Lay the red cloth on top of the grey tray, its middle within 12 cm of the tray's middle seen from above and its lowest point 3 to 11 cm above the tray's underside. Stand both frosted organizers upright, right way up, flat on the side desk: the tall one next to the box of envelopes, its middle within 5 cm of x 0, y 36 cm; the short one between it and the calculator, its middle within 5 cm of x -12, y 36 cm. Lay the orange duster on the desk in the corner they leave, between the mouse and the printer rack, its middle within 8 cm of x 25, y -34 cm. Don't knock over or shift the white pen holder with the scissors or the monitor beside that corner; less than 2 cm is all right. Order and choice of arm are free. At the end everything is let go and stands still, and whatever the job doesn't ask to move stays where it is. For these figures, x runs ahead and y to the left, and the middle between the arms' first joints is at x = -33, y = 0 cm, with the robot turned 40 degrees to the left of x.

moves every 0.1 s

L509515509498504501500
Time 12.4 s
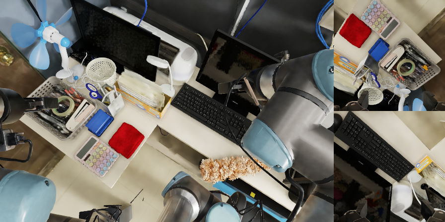C567 R557620320495588547401502486088 L415625302493590543401499485088

L533555528492516502500
L565609544485532503500
L562602540486530503500
L583644535481541504500
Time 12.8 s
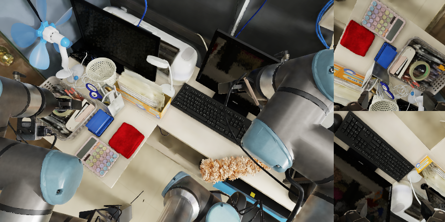C567 R557620320495588547401502486088 L426643310498593536400497504088

L564612521486532503500
L576639506483539503500
L557606499487530502500
L560617486485533502500
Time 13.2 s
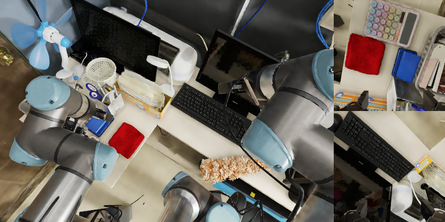C567 R557620320495588547401502486088 L441670314504597524405496530088

L549600480487529501500
L536575482490522501500
L523548487494515500500
L512526492497508500500
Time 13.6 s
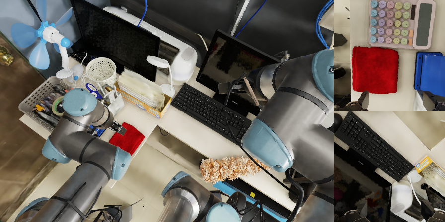C567 R557620320495588547401502486088 L452692310507599513414500551088

L506513496499504500500
L503506498
L502503499
hold
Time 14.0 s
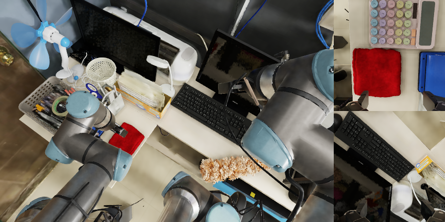C567 R557620320495588547401502486088 L453695309507599512415500553088

hold
hold
L499506502498500501482
L498511503497500502482
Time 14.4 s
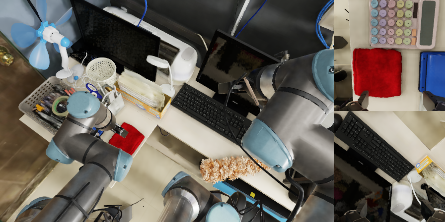C567 R557620320495588547401502486088 L453695309507599512415500553088

L496516504496500502482
L496516504496500502490
L495518505496500502479
L495519505496500503481
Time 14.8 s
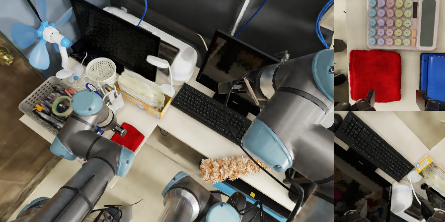C567 R557620320495588547401502486088 L453700310505600508415500553069

L495520505496500503481
L495518505496499503482
L495519505496499502478
L495520505496499502482
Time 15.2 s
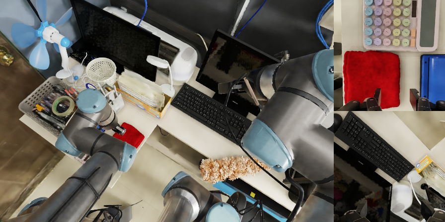C567 R557620320495588547401502486088 L452704311503600505415500553051

L495521505496499502482
L496518504497500502482
L496519504497500502492
L497520503498500502495
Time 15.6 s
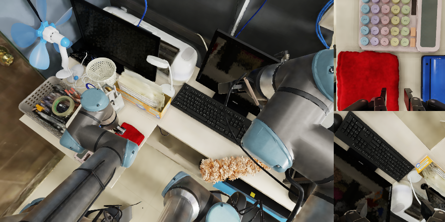C567 R557620320495588547401502486088 L451709311501600501415500553032

L497521503498500502495
L498523502498500501495
L497522501
L498520501
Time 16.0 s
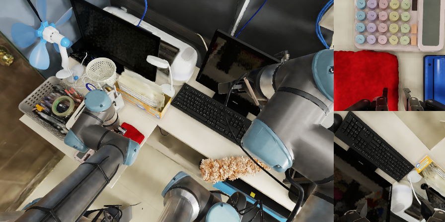C567 R557620320495588547401502486088 L451714312500600500415500553027

L498516501
L498512501
L499508500500499500473
L499505500500499500473
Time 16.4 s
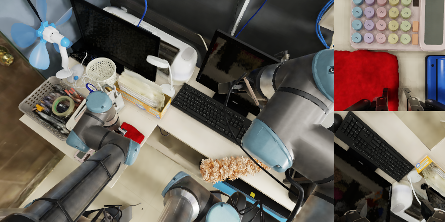C567 R557620320495588547401502486088 L450718312500600500415500553027

L499503500500499500473
L499502500
L499501500500500500489
L499500500500500500491
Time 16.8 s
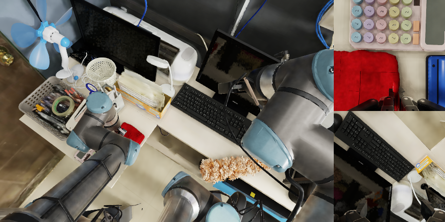C567 R557620320495588547401502486088 L450718312500600500415500553009

L499500500500500500491
L499500500500500500491
L499476500
L499452500
L499429500
L499413501
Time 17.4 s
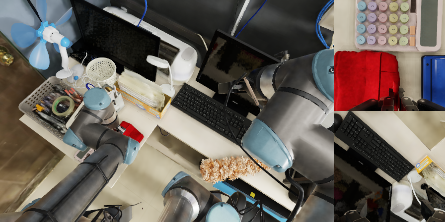C567 R557620320495588547401502486088 L450710312500600499415500553009

L499429500
L497426497
L494423495
L488416489
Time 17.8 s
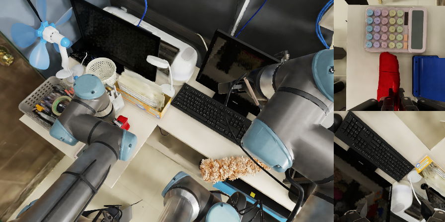C567 R557620320495588547401502486088 L450692312500600499415500553009

L482411485
L484430486
L480429482500501500491
L477428479
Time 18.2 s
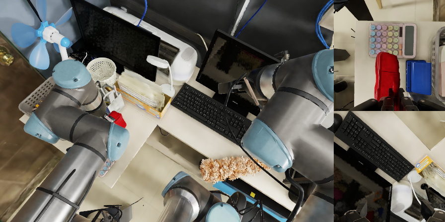C567 R557620320495588547401502486088 L446673309500600499415500553009

L481443483
L485458487
L491475492
L495486496
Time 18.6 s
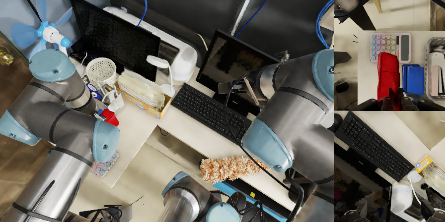C567 R557620320495588547401502486088 L442662305500600499416500554009

L497493498
L499496499
L499497499
L499498500
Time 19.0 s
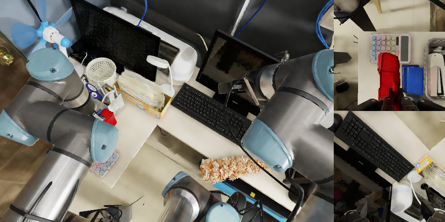C567 R557620320495588547401502486088 L442662305500600499416500554009

L499498500
L499498500
L499498500
L500498500
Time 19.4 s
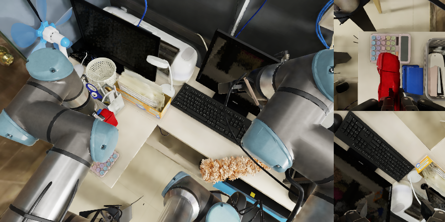C567 R557620320495588547401502486088 L442662305500600499416500554009

L500498500
hold
L493499506
L473499520
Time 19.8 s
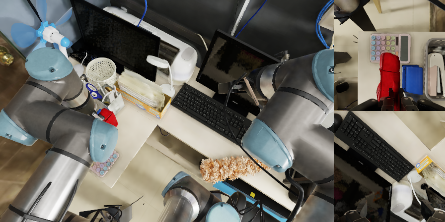C567 R557620320495588547401502486088 L441661305500600499416500554009

L444501539
L412504554
L385509561
L403509548
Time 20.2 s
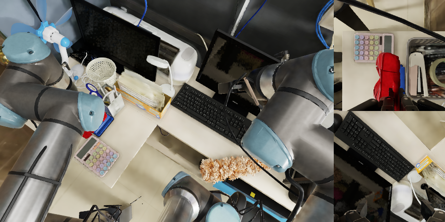C567 R557620320495588547401502486088 L424662316500600499416500554009

L399512540
L417511528
L439509518
L461506511
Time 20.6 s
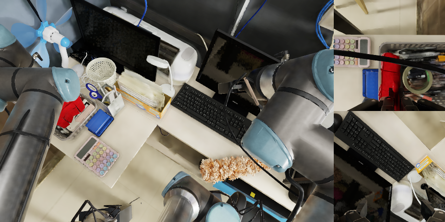C567 R557620320495588547401502486088 L405664324500600499416500554009

L478504506
L489502503
L495501502
L498501501
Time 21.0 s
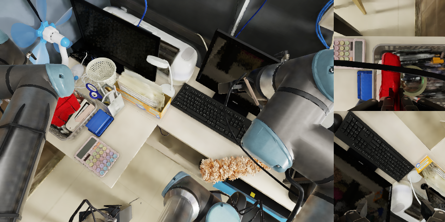C567 R557620320495588547401502486088 L400665325500600499416500554009

hold
hold
L498506502
L496511503
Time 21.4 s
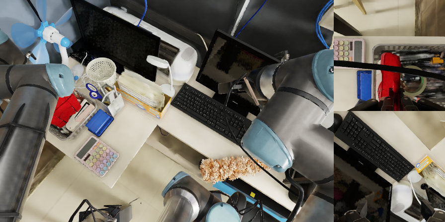C567 R557620320495588547401502486088 L400665325500600499416500554009

L494516504
L492521504
L491523505
L491523505
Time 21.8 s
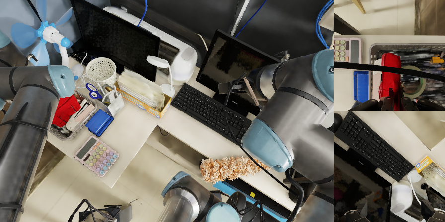C567 R557620320495588547401502486088 L398669327500600500416500554009

L491523505
L490522505
L489521506
L488520507
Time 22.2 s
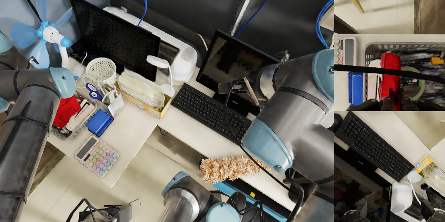C567 R557620320495588547401502486088 L395674328500600500416500554009

L487519508
L486519509
L485519509
L486517509
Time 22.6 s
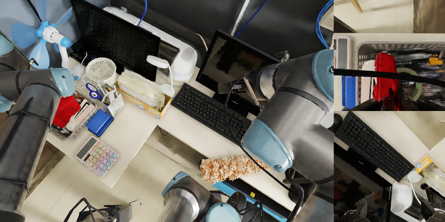C567 R557620320495588547401502486088 L392679330500600499416500554009

L485516509
L485515510
L484515510
L483514511
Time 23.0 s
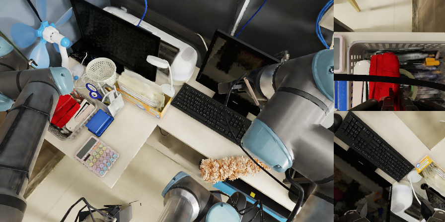C567 R557620320495588547401502486088 L389682332500600499416500554009

L483514511
L482514511
L483514511
L483514511
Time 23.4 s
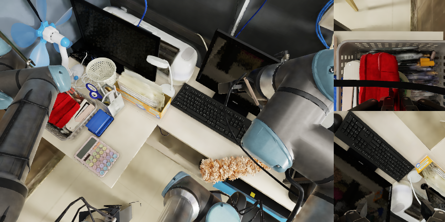C567 R557620320495588547401502486088 L384686335500600499416500554009

L484514511
L484515511
L484515511
L483515511
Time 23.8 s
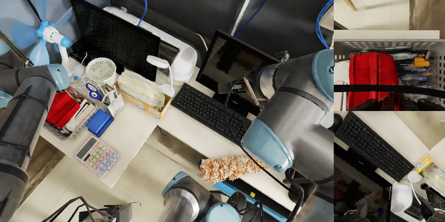C567 R557620320495588547401502486088 L381689337500600499416500554009

L483516511
L484515510
L484515510
L484516510
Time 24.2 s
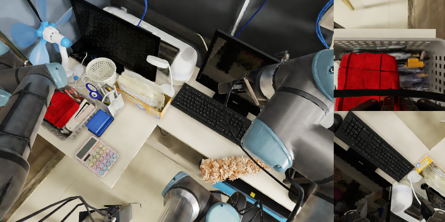C567 R557620320495588547401502486088 L377692340500600499416500554009

L484516510
L484516510
L484516510
L485516510
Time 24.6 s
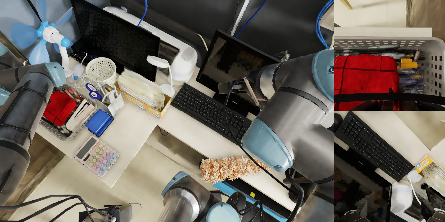C567 R557620320495588547401502486088 L373696342500600499416500554009

L487514509
L489512508
L492508505500500500522
L495505503500500500522
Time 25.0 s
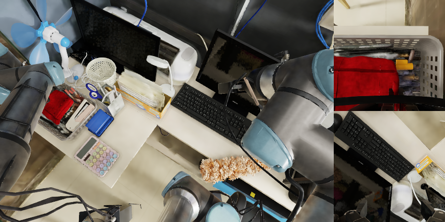C567 R557620320495588547401502486088 L370699344500600499416500554009

L497503502500500500522
L499501501500500500522
L500500501500500500510
hold
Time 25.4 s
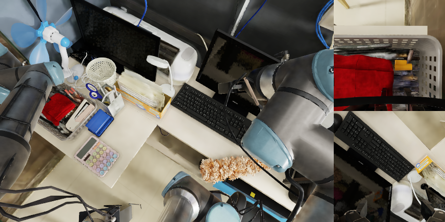C567 R557620320495588547401502486088 L369699345500600500416500554031

L501479496
L502459493
L503439489
L503425487
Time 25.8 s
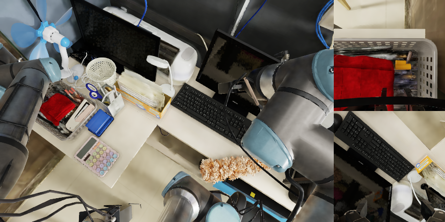C567 R557620320495588547401502486088 L370692344500600499416501554031

L503419486
L503415485
L502435488
L502454491
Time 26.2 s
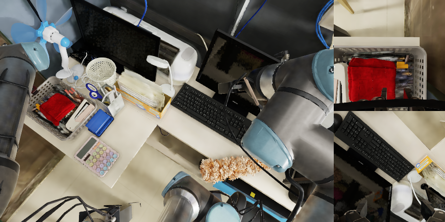C567 R557620320495588547401502486088 L370675341500600499416501554031

L501474494
L501486497
L500493498
L500496499
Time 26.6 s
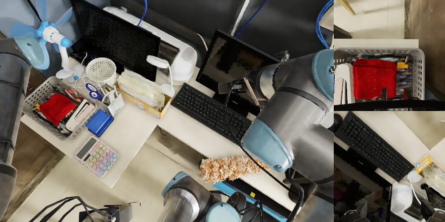C567 R557620320495588547401502486088 L370669340500600499416501554031

L500498499
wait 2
R507503502500502500500
R526512506500506500500
R555524511501513500500
R589540512501520501500
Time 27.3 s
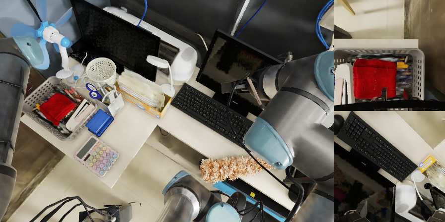C567 R562622321498588547401503490088 L370669340500600500416500554031

R620555506501528501500
R602547502501523501500
R618556490501527501500
R627563475501530501500
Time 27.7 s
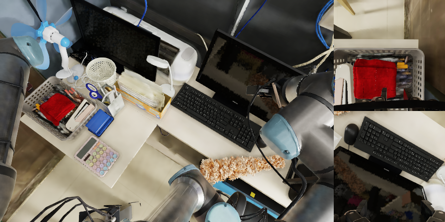C567 R585633323506588548400502509088 L370669340500600500416500554031

R603552476501525501500
R611559462502528501500
R609561450502529501500
R585548457501523500500
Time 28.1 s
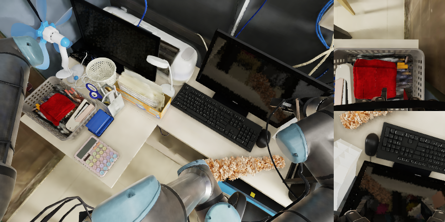C567 R615648315517587546406501534088 L370669339500600500416500554031

R581549450501523500500
R568544451501521500500
R555536457501517500500
R538526468501512500500
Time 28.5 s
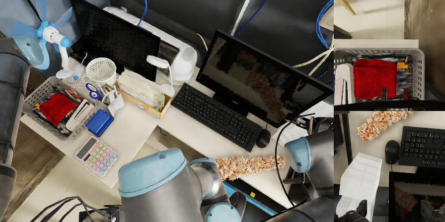C567 R633659304525587543413501550088 L370669339500600500416500554031

R523516480501508500500
R512509489500504500500
R506505495
R503503498
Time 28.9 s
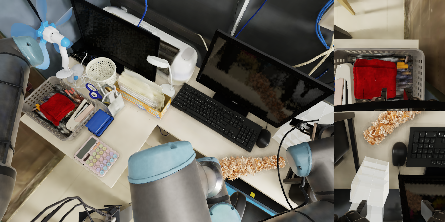C567 R637661300527586542416500554088 L370669339500600500416500554031

R501502499
hold
hold
hold
R505504500500502500481
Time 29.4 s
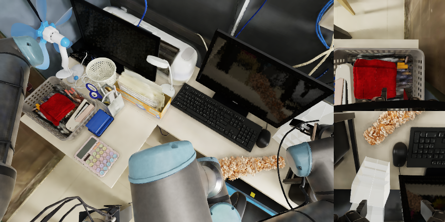C567 R637662300527587542416501554088 L370669339500600500416500554031

R510508501500504500481
R514511501500505500481
R517514502500506500490
R518515502500507500487
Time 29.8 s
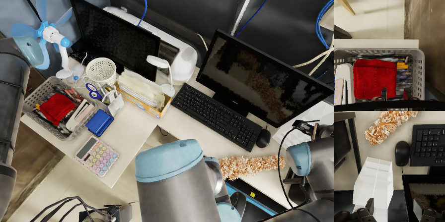C567 R640664300529587541418501557068 L370669339500600499416500554031

R515513502500506500500
R515513502500506500480
R515513502500506500480
R516514503500506500480
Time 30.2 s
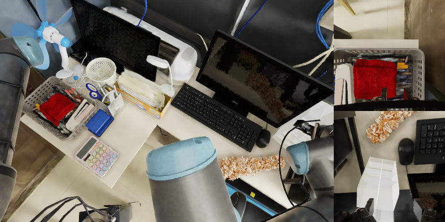C567 R644667301531587539421501561065 L370669339500600499416500554031

R518515503500507500490
R518515503500507500487
R515513502500506500500
R515513502500505500481
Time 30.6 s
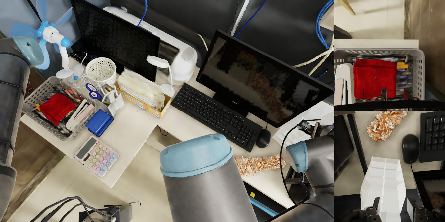C567 R648670301533587537425501566049 L370669339500600499416500554031

R515514503500505500481
R516515503500506500481
R517516503500506500490
R518516503500506500487
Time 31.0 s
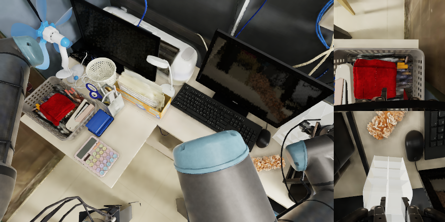C567 R652674302535587536428501569029 L370669339500600499416500554031

R514513503500505500500
R512514504500504500500
R511515505
R511517507
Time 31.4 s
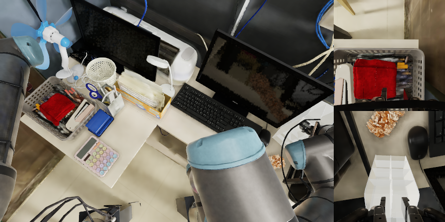C567 R655677303536587535430500572029 L370669340500600499416500554031

R511518507500502500500
R511520508
R509516506
R508515506
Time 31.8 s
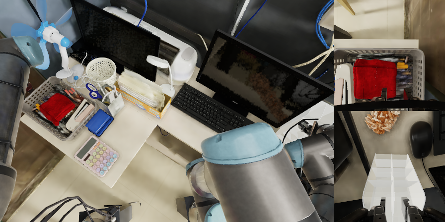C567 R657682305537587534431500573029 L370669340500600499416500554031

R507514505
R506511505
R505509504
R503506503500500500470
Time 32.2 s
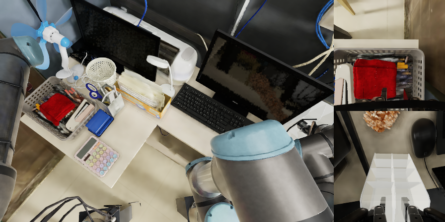C567 R659685306537587534431500573029 L370669340500600499416500554031

R502504502500500500470
R502502501500500500470
hold
R501500500500500500478
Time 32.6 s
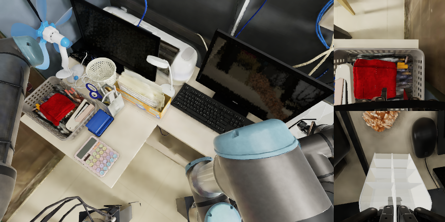C567 R659686306536587534431500573007 L370669340500600499416500554031

R501500500500500500493
hold
hold
R496479491501495499500
R492458482502491498497
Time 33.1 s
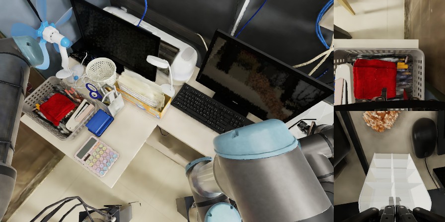C567 R659685306536587534431500573004 L370669340500600500416500554031

R482443476503489498497
R474435473503488497497
R464437474503490498497
R458440476502492498497
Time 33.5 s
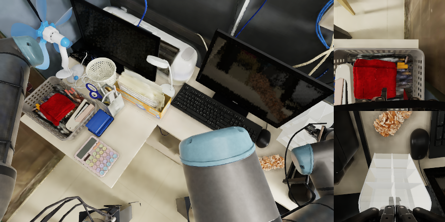C567 R653671299534585540424500565004 L370669340500600500416500554031

R454444478501495499497
R453446478500497499497
R454447478
R456448478
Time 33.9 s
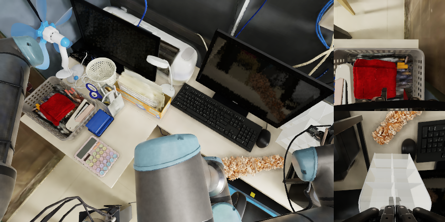C567 R642657294533585541422500563004 L370669340500600500416500554031

R457448477499500501497
R459448477
R469461482
R479473488
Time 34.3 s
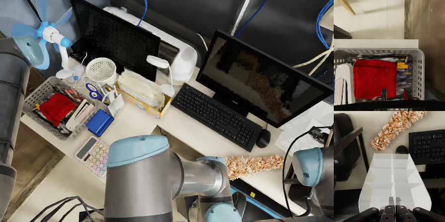C567 R633646288533585540422500563004 L370669340500600500416500554031

R487484493
R494491497
R497495499
R499497499
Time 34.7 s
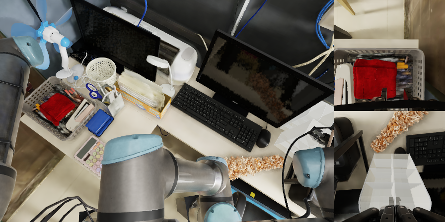C567 R631643287532586540422500563004 L370669340500600500416500554031

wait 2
R498499502
R494500508500497500497
R486501518500494500497
R477502530500489500497
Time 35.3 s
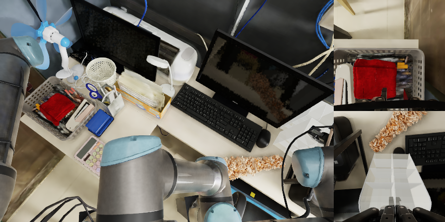C567 R630643288532586540422500562004 L370669340500600500416500554031

R465504541500485500497
R453506552500481500497
R439507560500477500497
R426508566500473500497
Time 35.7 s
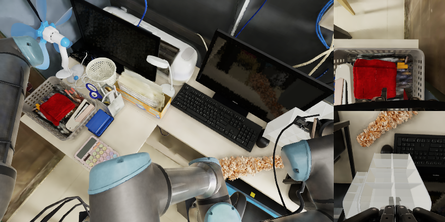C567 R619644300525586545413500549004 L370669340500600500416500554031

R411509569500469500497
R397510569499466500497
R384512566499464500497
R407509549499472500497
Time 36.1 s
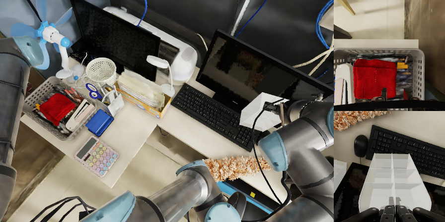C567 R596646317513586550403500524003 L370669340500600500416500554031

R398510543499470500497
R387510537499468500497
R370511532499464500497
R393509522500471500497
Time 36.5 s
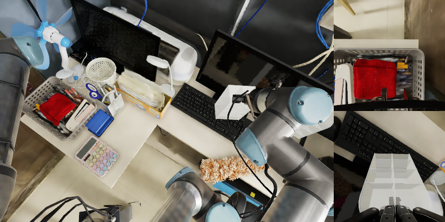C567 R570649327499586551400500498003 L370669340500600500416500554031

R384510514500469500497
R376511504500468500497
R363512494499464500497
R390510492499472500497
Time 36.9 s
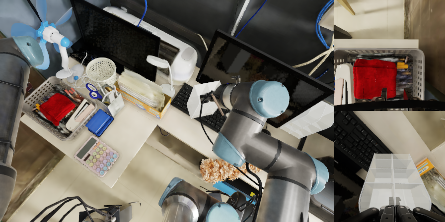C567 R541651329486586549404500472003 L370669340500600500416500554031

R386510482499470500497
R385510472500470500497
R378510461500467500497
R404508466500474500497
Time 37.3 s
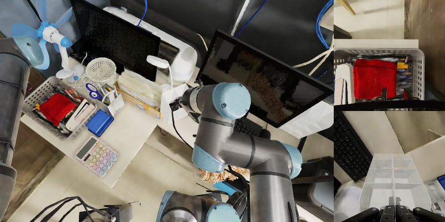C567 R517653325476586544413500451003 L370669340500600500416500554031

R405509458500474500497
R409509452500474500497
R409509446500473500497
R413509442500473500497
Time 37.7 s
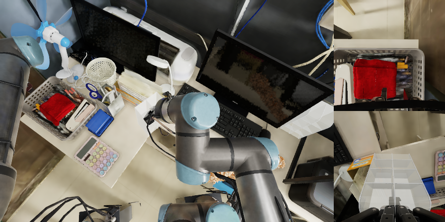C567 R491655313465586537428500431003 L370669340500600500416500554031

R422508442499475500497
R434507446499479500497
R449506454500483500497
R464505465500488500497
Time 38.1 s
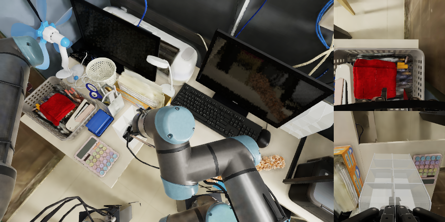C567 R476656301459586530440500420003 L370669340500600500416500554031

R477503477500492500497
R487502487500496499497
R493501493
R497501497
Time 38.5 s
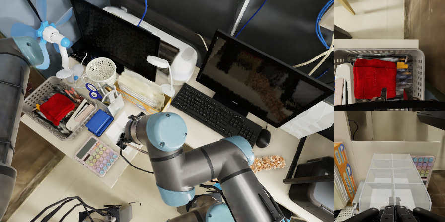C567 R470657296458587527446500416003 L370669340500600500416500554031

R498500499
hold
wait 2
R496504502
R493509505
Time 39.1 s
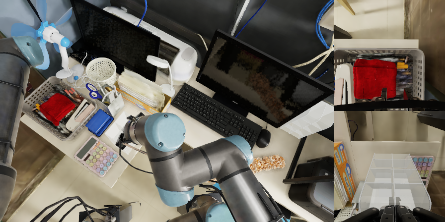C567 R470657296458587527446500416003 L370669340500600500416500554031

R491513507500499501497
R489517508
R488519508
R487519508
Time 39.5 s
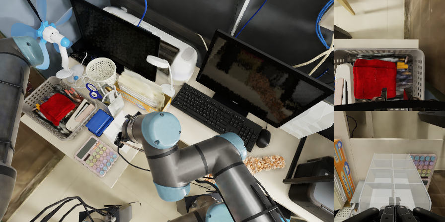C567 R467661298458586527446500416003 L370669340500600500416500554031

R487520508
R488519508
R488519508
R488519508
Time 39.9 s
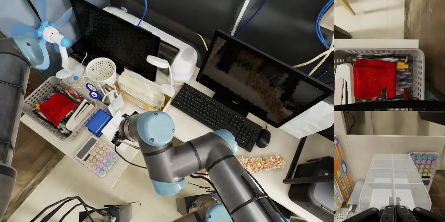C567 R464665300457586527446500416003 L370669340500600500416500554031

R488519509500499499497
R488520509
R488520509
R487520509
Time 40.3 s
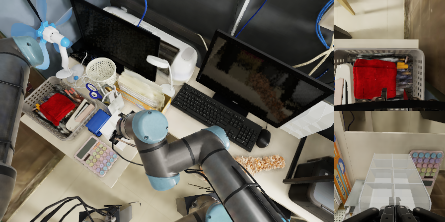C567 R462669302458587527447500415003 L370669340500600500416500554031

R487520509
R488519508
R489520507
R491521506
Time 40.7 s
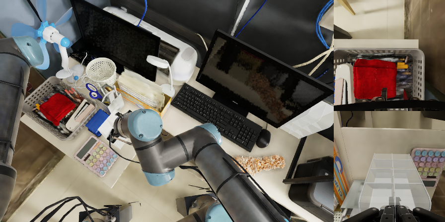C567 R459673304458587527447501415003 L370669340500600500416500554031

R492523505
R492524505
R492524504
R493522504500499500497
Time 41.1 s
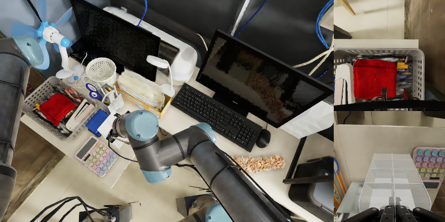C567 R456679306458587527447501415003 L370669340500600500416500554031

R494520503
R495519503
R496515502
R496512502
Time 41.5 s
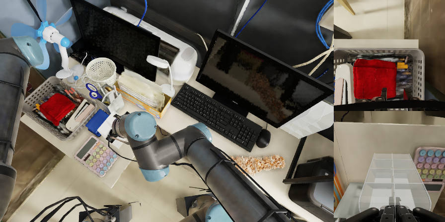C567 R455683307458587527448501415003 L370669340500600500416500554031

R498508501499500500524
R499505500499500500524
R499503500499500500524
R500501499500500500524
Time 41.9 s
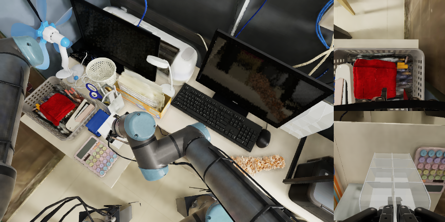C567 R454685307458587526448500415007 L370669340500600500416500554031

R500500499500500500519
R500499500
R508479495
R516459490
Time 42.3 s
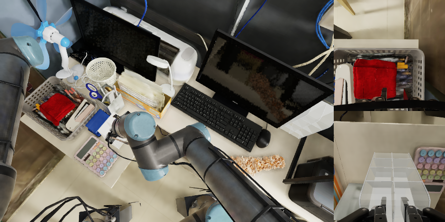C567 R455684307458587526448500415027 L370669340500600500416500554031

R526442483
R534432478
R540427474
R543426471
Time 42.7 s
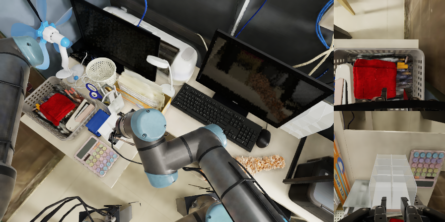C567 R462668302458587526448500415027 L370669340500600500416500554031

R534443477
R523461483
R513478490
R507489495
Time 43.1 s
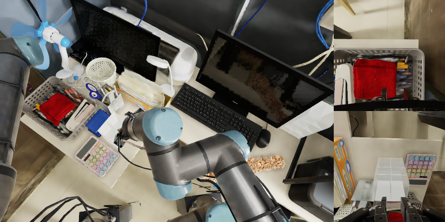C567 R469657298458587526448500415027 L370669340500600500416500554031

R503495498
R502498499
hold
hold
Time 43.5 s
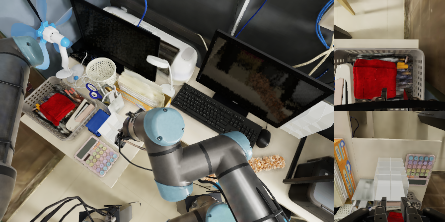C567 R469656298458587526448500415027 L370669340500600500416500554031

hold
R502500501
R507500507500502501500
R514499515500506502500
R524499526501510502500
R536500536501514503500
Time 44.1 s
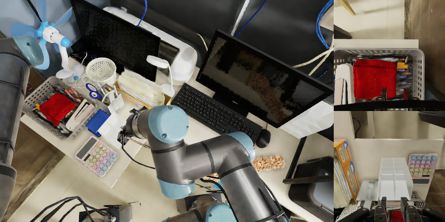C567 R472656301458586528444500417027 L370669340500600500416500554031

R549499546502518504500
R562499554503522504500
R575498559504525505500
R588498562505528505500
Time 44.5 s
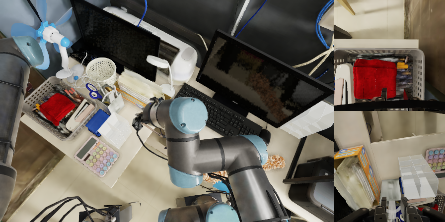C567 R486656313460584537431500428027 L370669340500600500416500554031

R601497562505531505500
R614497560506534505500
R626496554507536505500
R599497539505528504500
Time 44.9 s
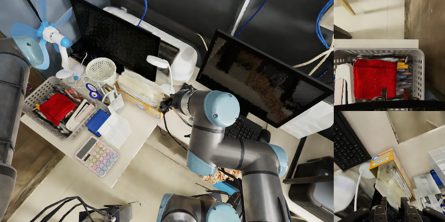C567 R511655328469580551414499449027 L370669340500600500416500554031

R607497532506529504500
R615497525507531503500
R630496519508535503500
R606497512506528502500
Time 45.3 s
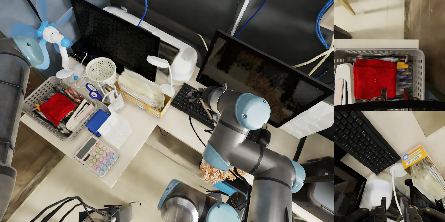C567 R534654335479577560405499469027 L370669340500600500416500554031

R614497504507530501500
R619496495507531501500
R631496486508534500500
R605497485506527500500
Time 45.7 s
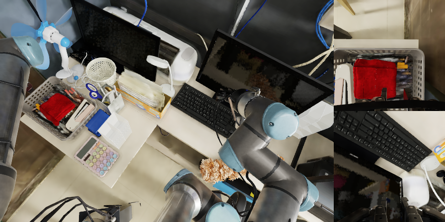C567 R563653336495573568400499494027 L370669340500600500416500554031

R609496476507529499500
R609496467507530499500
R615496457507532498500
R617496448507533498500
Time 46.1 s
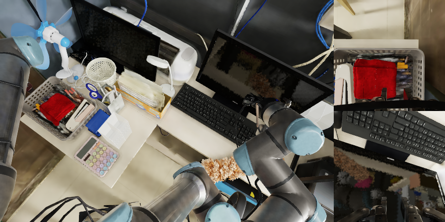C567 R593652329515568571402499522027 L370669340500600500416500554031

R613496441507533497500
R604496436506532497500
R593496435506529496500
R581497436505527496500
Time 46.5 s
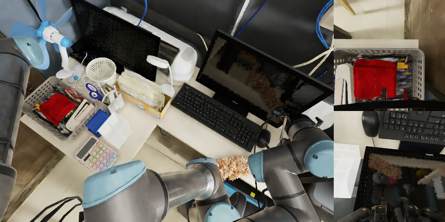C567 R617651316533565569410499544027 L370669340500600500416500554031

R568497441504523496500
R555498448503520497500
R542498457502515498500
R530499468502511498500
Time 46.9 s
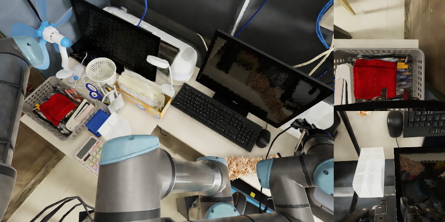C567 R634650302549561562421500561027 L370669340500600500416500554031

R518500479501507499500
R510500488501504499500
R505500494
R502500497
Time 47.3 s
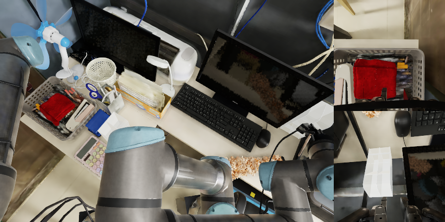C567 R637650298552560561424500565027 L370669340500600500416500554031

hold
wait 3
R504502501
R513505504500501501500
R527511508
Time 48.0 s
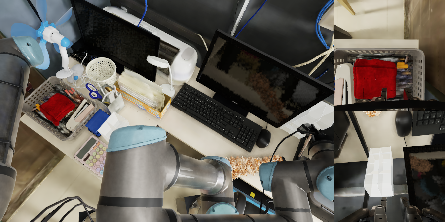C567 R638650298552560561424500565027 L370669340500600500416500554031

R542518514499502501500
R553526521499503500500
R559534527499504500500
R557540531500504500500
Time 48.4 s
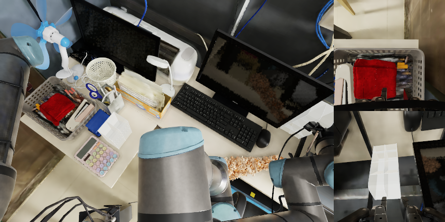C567 R650656302553561559426500567027 L370669340500600500416500554031

R550541532500504499500
R538535527
R525525519
R514515512
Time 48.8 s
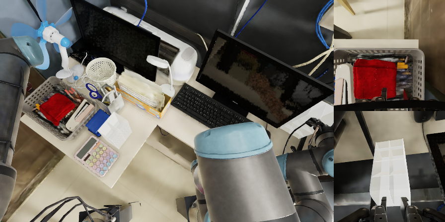C567 R659664308555560558428500569027 L370669340500600500416500554031

R508508507
R504504504
R502501502
hold
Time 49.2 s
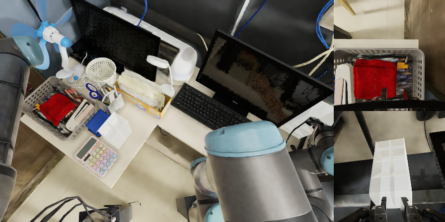C567 R661666309555560557428501569027 L370669340500600500416500554031

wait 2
R504503504500498500500
R508507507500497500500
R512510510500495500500
R514512512501494500500
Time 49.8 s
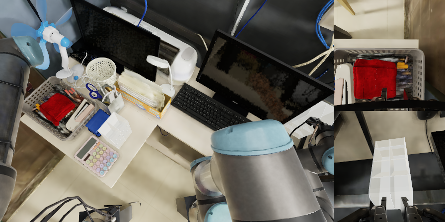C567 R662667311554560558426501568027 L370669340500600500416500554031

R515513513501493500500
R515514514500493500500
R514512512500494500500
R513512512500495500500
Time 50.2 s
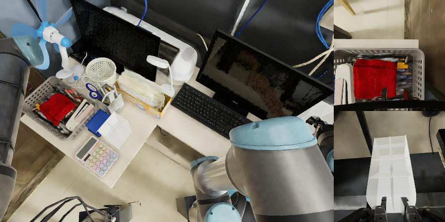C567 R666670314551560562423500564027 L370669340500600500416500554031

R513513513500497500500
R512514514
R512514515
R512514514500499500500
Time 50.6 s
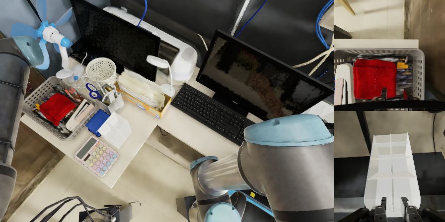C567 R669673317550560563422500562027 L370669340500600500416500554031

R511513513
R510512512
R508509510
R506507507
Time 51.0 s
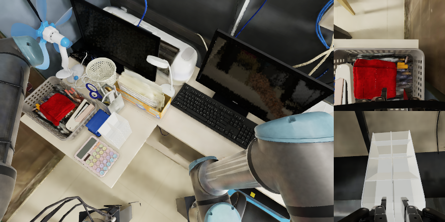C567 R671676319549560563421500562027 L370669340500600500416500554031

R504505505500499500473
R502503503500499500473
R501502502500500500473
R501501502
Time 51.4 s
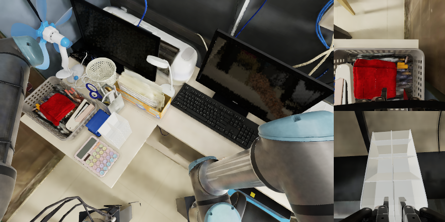C567 R672677320549560563421500561012 L370669340500600500416500554031

R500501501500500500480
hold
hold
hold
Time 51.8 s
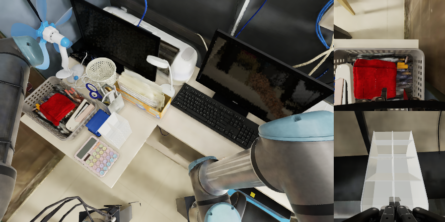C567 R672677321549560563421500561003 L370669340500600500416500554031

R486485491
R471469481501500499497
R472469481
R477474484
R486485490
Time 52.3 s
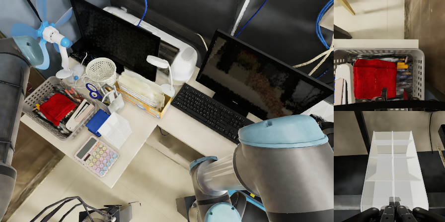C567 R666670317549559563421500561003 L370669340500600500416500554031

R492492495
R496496497
R498498499
hold
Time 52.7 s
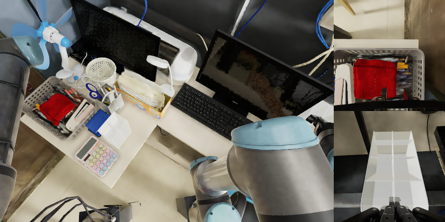C567 R665669316550559564421500561003 L370669340500600500416500554031

hold
hold
R488485489500501500497
R476471478501503500497
R466461468501505500497
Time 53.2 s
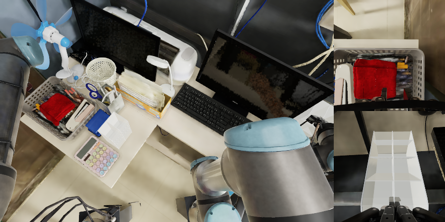C567 R663667315550559563421500562003 L370669340500600500416500554031

R460455461501506500497
R457454458500507500497
R456454456499507501497
R457455456498505502497
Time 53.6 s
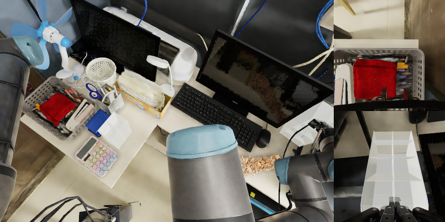C567 R653655304553559561425500566003 L370669340500600500416500554031

R457456457497504503497
R456457460496501503497
R456457463496500503497
R454457467496498504497
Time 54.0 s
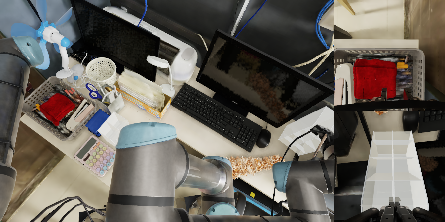C567 R643644294553562558426500568003 L370669340500600500416500554031

R453457471495496504497
R463468480496497503497
R474477487498497502497
R484487494
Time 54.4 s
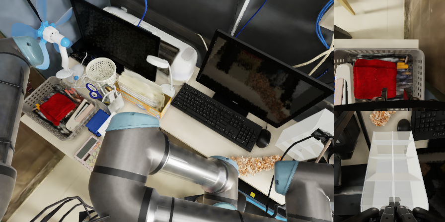C567 R634637288550566557425500566003 L370669340500600500416500554031

R492493497
R497496499
R499498499
hold
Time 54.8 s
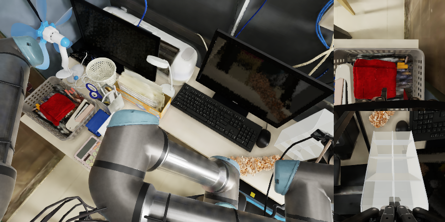C567 R632635288549566557424500565003 L370669340500600500416500554031

hold
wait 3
R497499504499499500497
R488501514499494500497
R473504529499487500497
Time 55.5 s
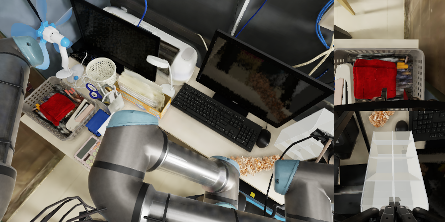C567 R631635289548566558423500564003 L370669340500600500416500554031

R455507547499478500497
R433510562500469501497
R410513574500460501497
R386516579500453501497
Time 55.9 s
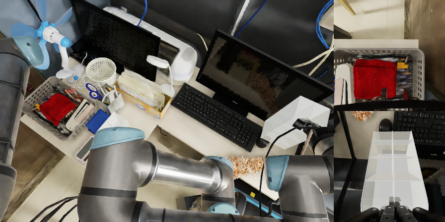C567 R617637302534566567410501544003 L370669340500600500416500554031

R406513562500462501497
R389514558500458501497
R373514552501454501497
R396511539501462501497
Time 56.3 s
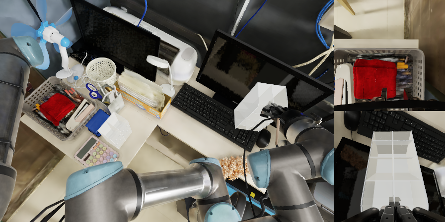C567 R595639316511566574401500515003 L370669340500600500416500554031

R377512533502457501497
R362512523502453501497
R388510515502462501497
R373510505502457501497
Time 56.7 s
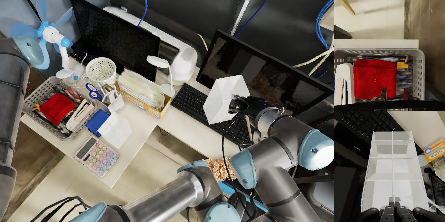C567 R562642324481565574403500475003 L370669340500600500416500554031

R366510493502455502497
R393508491502464501497
R386508481502462502497
R387508472502461502497
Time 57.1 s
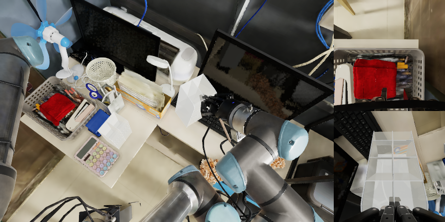C567 R534644322457563565417500445003 L370669340500600500416500554031

R387508464503461502497
R394507460503462503497
R410506460502468502497
R434505467501476502497
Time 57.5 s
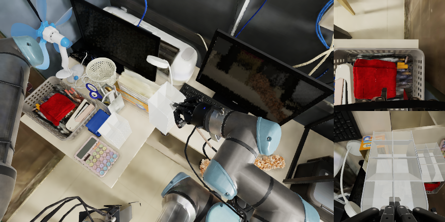C567 R508645314439561550437500422003 L370669340500600500416500554031

R457504477501484501497
R475503486500491501497
R487502492500495501497
R493502496
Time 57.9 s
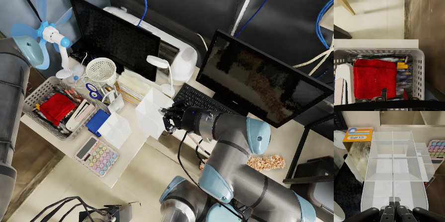C567 R501645310433560544445501416003 L370669340500600500416500554031

R497502498
R498502499
R499502499
R499502499
R499502499
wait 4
R497505503
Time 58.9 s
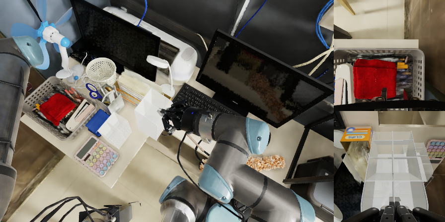C567 R500646309433560543446500416003 L370669340500600500416500554031

R494509506
R491513509
R489516510
R489517511
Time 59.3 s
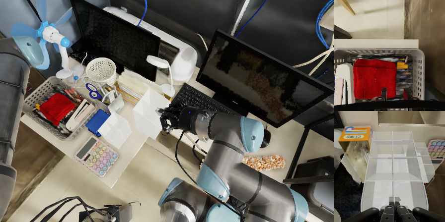C567 R498648311433560543446500416003 L370669340500600500416500554031

R488518511
R488518511
R488518511
R488518511500501500497
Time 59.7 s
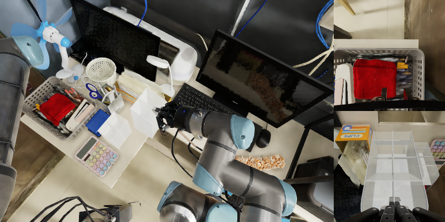C567 R495653313433560543446500416003 L370669340500600500416500554031

R488517511
R487517511
R487517511
R487517512
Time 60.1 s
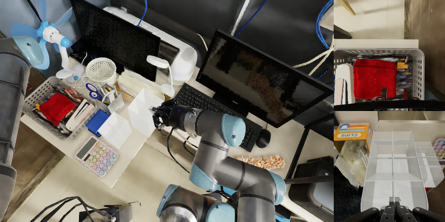C567 R492657316433560543446500416003 L370669340500600500416500554031

R487517512
R487518512
R487517511
R486516512
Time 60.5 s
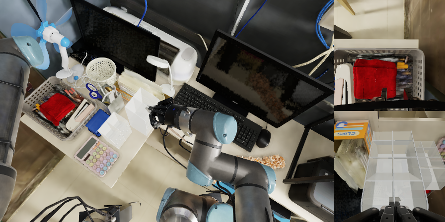C567 R489661318433560543446500416003 L370669340500600500416500554031

R485514512
R484513512
R483512513
R483512513
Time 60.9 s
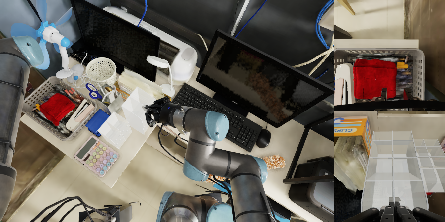C567 R485665322433560543446500416003 L370669340500600500416500554031

R482511513
R482511513
R482510513
R483511513
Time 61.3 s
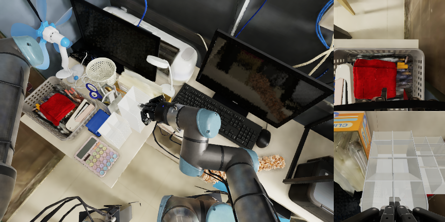C567 R480668324433560543446499416003 L370669340500600500416500554031

R484513512
R485515512
R486516512
R486516511
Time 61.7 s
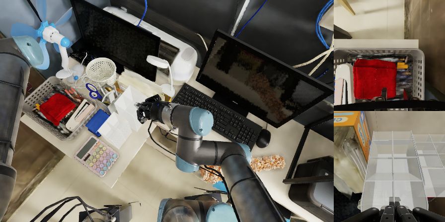C567 R477672327433560543446499416003 L370669340500600500416500554031

R488514510
R489513509
R490512509
R492509508
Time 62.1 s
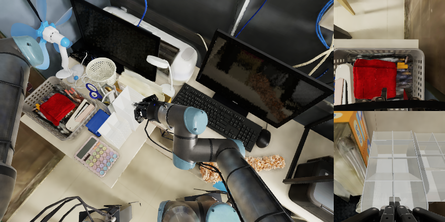C567 R474675329433560543446499416003 L370669340500600500416500554031

R494507507
R496504505501501499524
R498501504501501499524
R499500503501501499524
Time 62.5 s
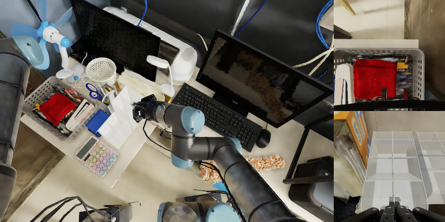C567 R472677330433560544445500416005 L370669340500600500416500554031

R500499502500501500524
R500498502500501500520
R500497502
R512481494
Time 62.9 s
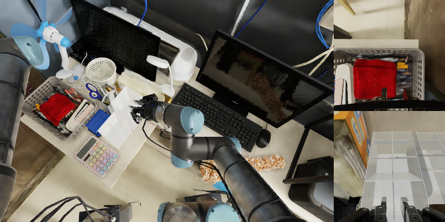C567 R472676330433560544445500417027 L370669340500600500416500554031

R523465487
R533449481
R539438476
R541432474
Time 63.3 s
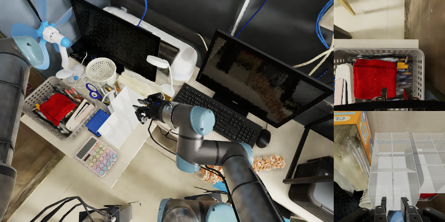C567 R479666326433560544445500417027 L370669340500600500416500554031

R542428474
R532444479
R522461485
R512477491
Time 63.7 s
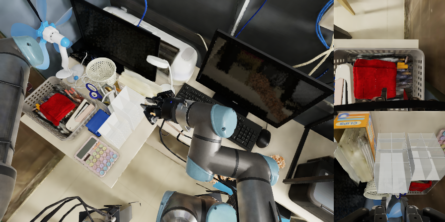C567 R487653321433560544445500417027 L370669340500600500416500554031

R506488496
R503493499
R502496500
R502497501
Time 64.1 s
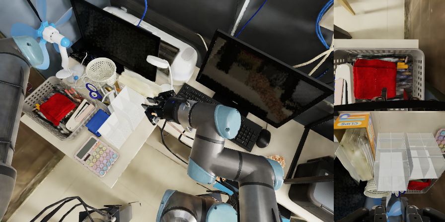C567 R488651320433560544445500417027 L370669340500600500416500554031

R502498501
R502498501
R501498501
R501498501
R501498501
R501498501
R501498501
R501498501
R501498501
R501498501
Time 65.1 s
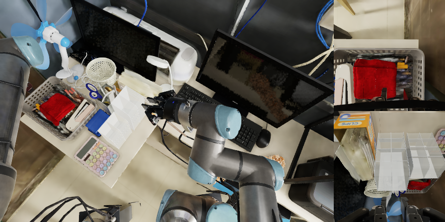C567 R488651320433560544445500417027 L370669340500600500416500554031

R501499501
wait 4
R502501501
R507503503501500498500
R515506506502500495500
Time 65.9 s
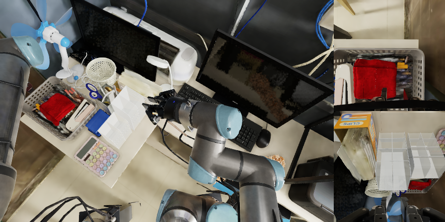C567 R489650320434560545445501417027 L370669340500600500416500554031

R525510509504501491500
R537515512505501488500
R549519514506501484500
R560523514507501480500
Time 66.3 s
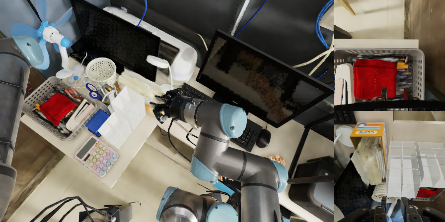C567 R497653323440564548444509417027 L370669340500600500416500554031

R571527513507500477500
R580529510506500474500
R588531506505499472500
R595533501503498469500
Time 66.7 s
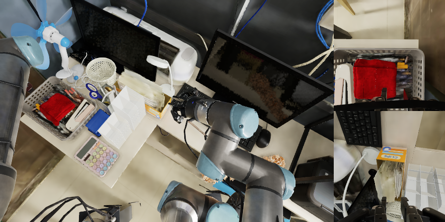C567 R512659326452571551447523418027 L370669340500600500416500554031

R600534494501496468500
R604535486498495467500
R605535478496493467500
R605534469493492467500
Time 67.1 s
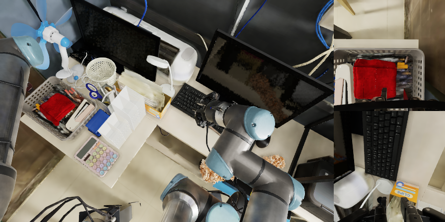C567 R540668324474582551460538417027 L370669340500600500416500554031

R603533461490491468500
R600531453487489470500
R595529446485488472500
R588527440483487475500
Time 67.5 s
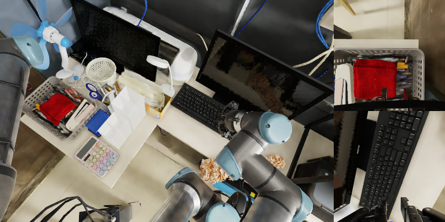C567 R562674316491590543475540412027 L370669340500600500416500554031

R581524435481487478500
R573522432480486481500
R564519431479486484500
R556517431479486487500
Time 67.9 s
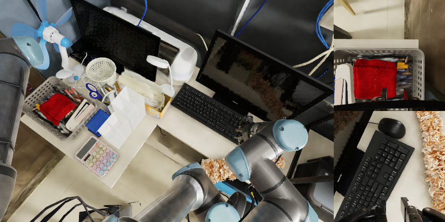C567 R583680299506596526493527404027 L370669340500600500416500554031

R547515433480487490500
R540512436481488493500
R532510441483489495500
R526508447485490497500
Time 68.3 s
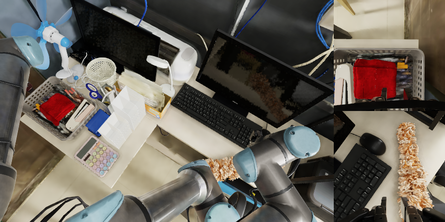C567 R594683284511599512505511401027 L370669340500600500416500554031

R519507455487491498500
R514505464489493499500
R509504474492495499500
R505503483495497500500
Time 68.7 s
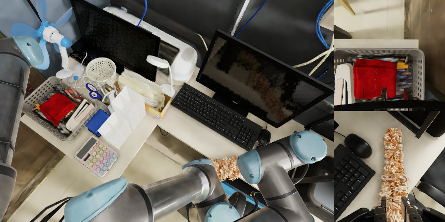C567 R598684274512599503511502401027 L370669340500600500416500554031

R502502490497498500500
R501502494
R500502497
R499501498
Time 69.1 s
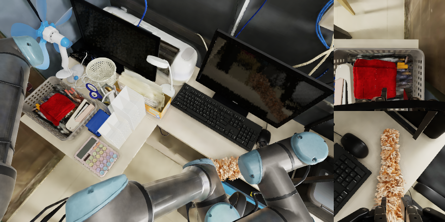C567 R599684273513599502512500401027 L370669340500600500416500554031

R499501499
hold
hold
R500507500500500500520
R501513501500499500519
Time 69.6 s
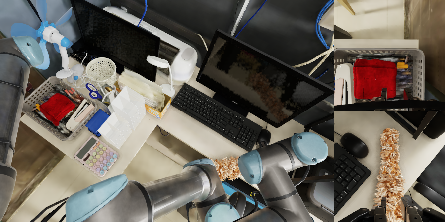C567 R599685272513599502513500401027 L370669340500600500416500554031

R502519501500499500519
R502523501500499500519
R502520501500499501513
R502521501500500501519
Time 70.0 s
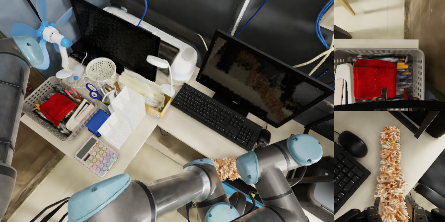C567 R599689273513599502513500401047 L370669340500600500416500554031

R502521502500500501519
R502523502500500500519
R502524502500499500519
R501521502500499500513
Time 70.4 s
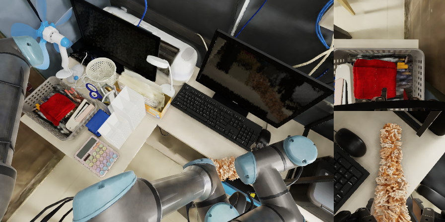C567 R600694273512599502513500401066 L370669340500600500416500554031

R501521502500499500515
R502522501500499500515
R502523501500499500515
R502524501500499500515
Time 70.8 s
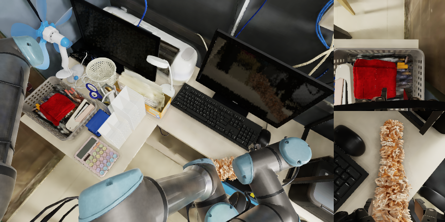C567 R600699273512599502514500401076 L370669340500600500416500554031

R502525501500500500509
R501520501
R502520501
R502520501
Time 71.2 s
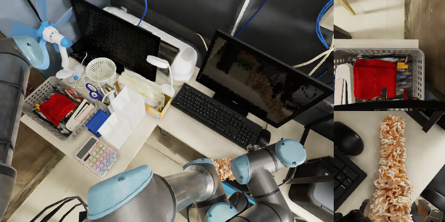C567 R601704274513599502514500401081 L370669340500600500416500554031

R502522501
R502524501
R502525501
R501522500
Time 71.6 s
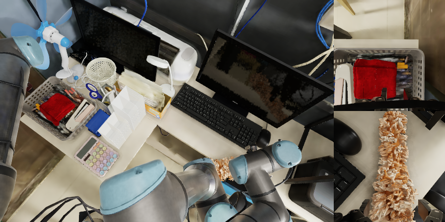C567 R602710274513599502514500401081 L370669340500600500416500554031

R501520500
R501518500
R501515500
R501512500
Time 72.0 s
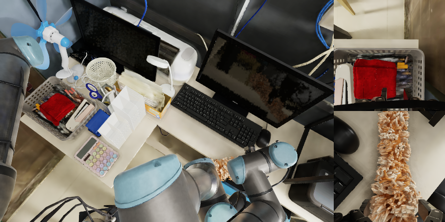C567 R602714274513599502514500401081 L370669340500600500416500554031

R500508500500500500460
R500506500500500500460
R500504500500500500460
R499502500
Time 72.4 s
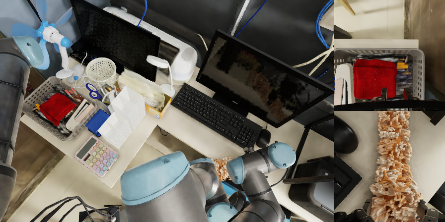C567 R602715274513599502514500401066 L370669340500600500416500554031

R499501500500500501460
R499501500500500501460
R499501500500500501460
R500501500500500500460
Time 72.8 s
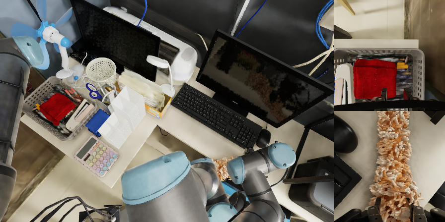C567 R602716274512599502514500401044 L370669340500600500416500554031

R500500500500500500460
hold
R507480502500496500490
R513459504500492500490
R527450508500485500490
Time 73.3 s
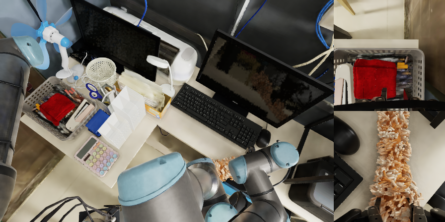C567 R604712274512599502517500401044 L370669340500600500416500554031

R537448512500478500490
R546453514500474500490
R551457516500471500490
R540470513500477500490
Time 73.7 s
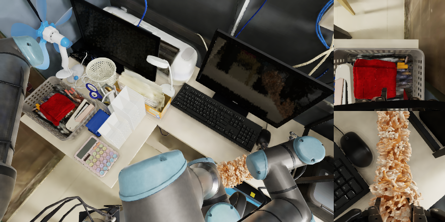C567 R612701277512599504533500406044 L370669340500600500416500554031

R528480509500484500490
R516489505500491500490
R508495503500495500490
R504498501
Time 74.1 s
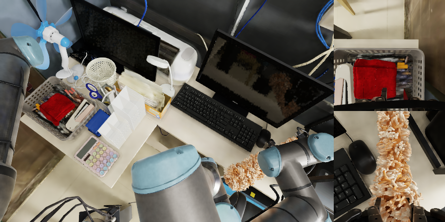C567 R619697279511599505545500411044 L370669340500600500416500554031

R502499501
hold
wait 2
R506502501500497500490
R511504502500494500490
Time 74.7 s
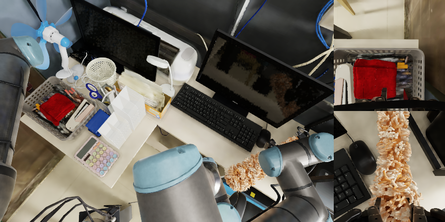C567 R619697279511599505547500412044 L370669340500600500416500554031

R516506502500491500490
R520507503500488500490
R518506503500489500490
R519507503500489500490
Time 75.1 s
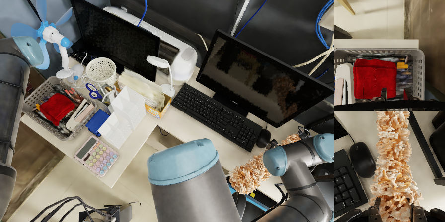C567 R623698280510599506554500416044 L370669340500600500416500554031

R520507503500489500490
R522508503501488500490
R523508503501487500490
R520507502500489500490
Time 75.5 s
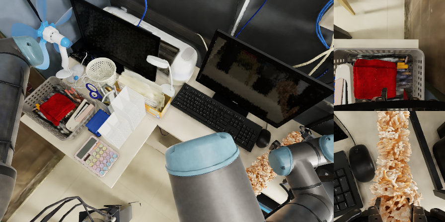C567 R628700280510599507562500422044 L370669340500600500416500554031

R520507503500489500490
R520507503500489500490
R521508504500488500490
R522509504500488500490
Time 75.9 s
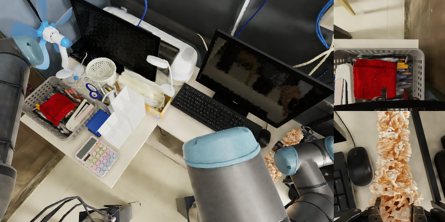C567 R632701281509599508568500427044 L370669340500600500416500554031

R520508504500489500490
R519509507500490500490
R518510509500492500490
R517510511500493500490
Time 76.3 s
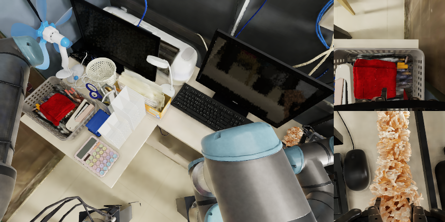C567 R638704282508599509575500434044 L370669340500600500416500554031

R517511513500493500490
R516511514500493500490
R516512515500493500490
R515511514500494499490
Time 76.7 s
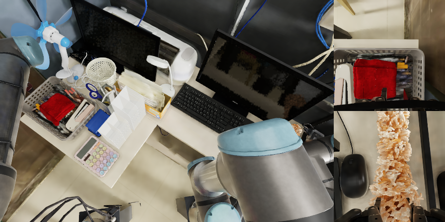C567 R642706285507599509579500438044 L370669340500600500416500554031

R513512514500495499490
R511514514500497499490
R510516515
R509517515500498500490
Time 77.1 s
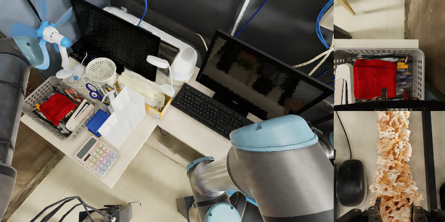C567 R644709288507599509580500441044 L370669340500600500416500554031

R509517515
R508516513
R507515512
R505512510
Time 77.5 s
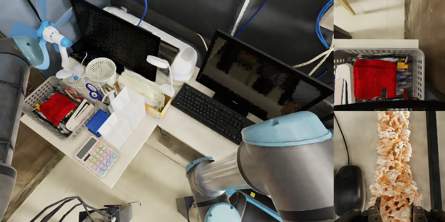C567 R647713292507599510581500442044 L370669340500600500416500554031

R504509508
R503506505500500500520
R502503503500500500520
R501501502500500500520
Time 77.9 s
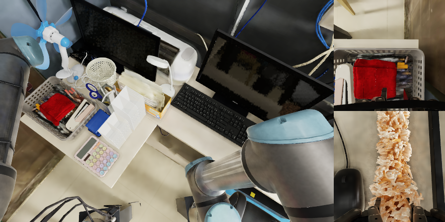C567 R647715293507599510581500442044 L370669340500600500416500554031

R500500501500500500520
R500499501500500500520
R500499501500500500506
R496479497
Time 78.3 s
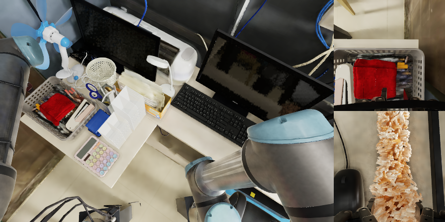C567 R648715294507599510581500442064 L370669340500600500416500554031

R492458494
R486439491
R481427489
R475422490
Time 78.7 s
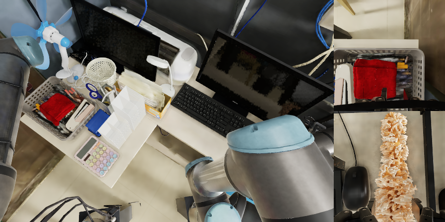C567 R645705292507599510581500442064 L370669340500600500416500554031

R471420491
R468419492
R466419492
R473438494
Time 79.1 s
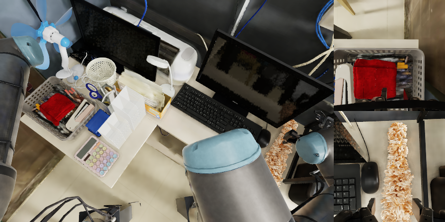C567 R638684290507599510581500442064 L370669340500600500416500554031

R480458496
R488476498
R493488499
R497494500
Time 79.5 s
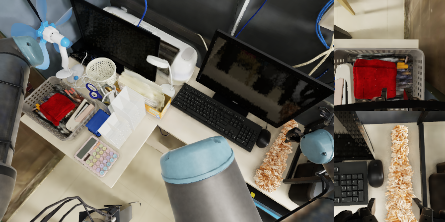C567 R634676289507599510581500442064 L370669340500600500416500554031

R498497500
hold
hold
hold
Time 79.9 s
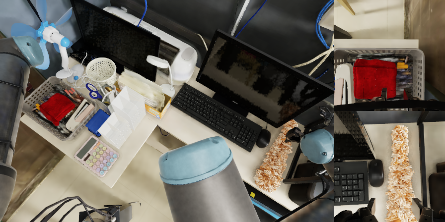C567 R634675289507599510581500442064 L370669340500600500416500554031

hold
hold
hold
hold
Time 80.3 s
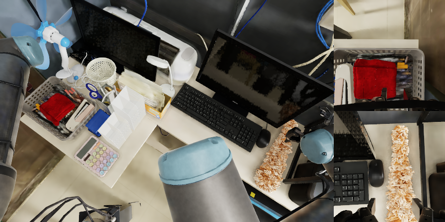C567 R634675289507599510581500442064 L370669340500600500416500554031

hold
hold
hold
hold
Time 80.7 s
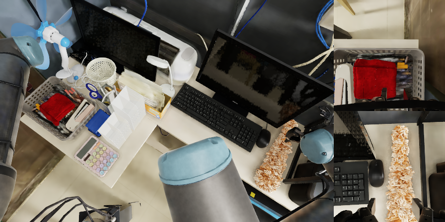C567 R634675289507599510581500442064 L370669340500600500416500554031

hold
hold
hold
hold
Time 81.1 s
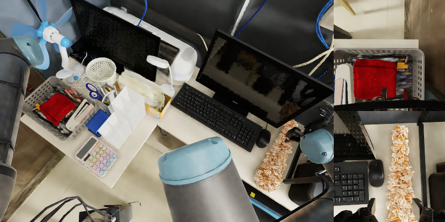C567 R634675289507599510581500442064 L370669340500600500416500554031

done
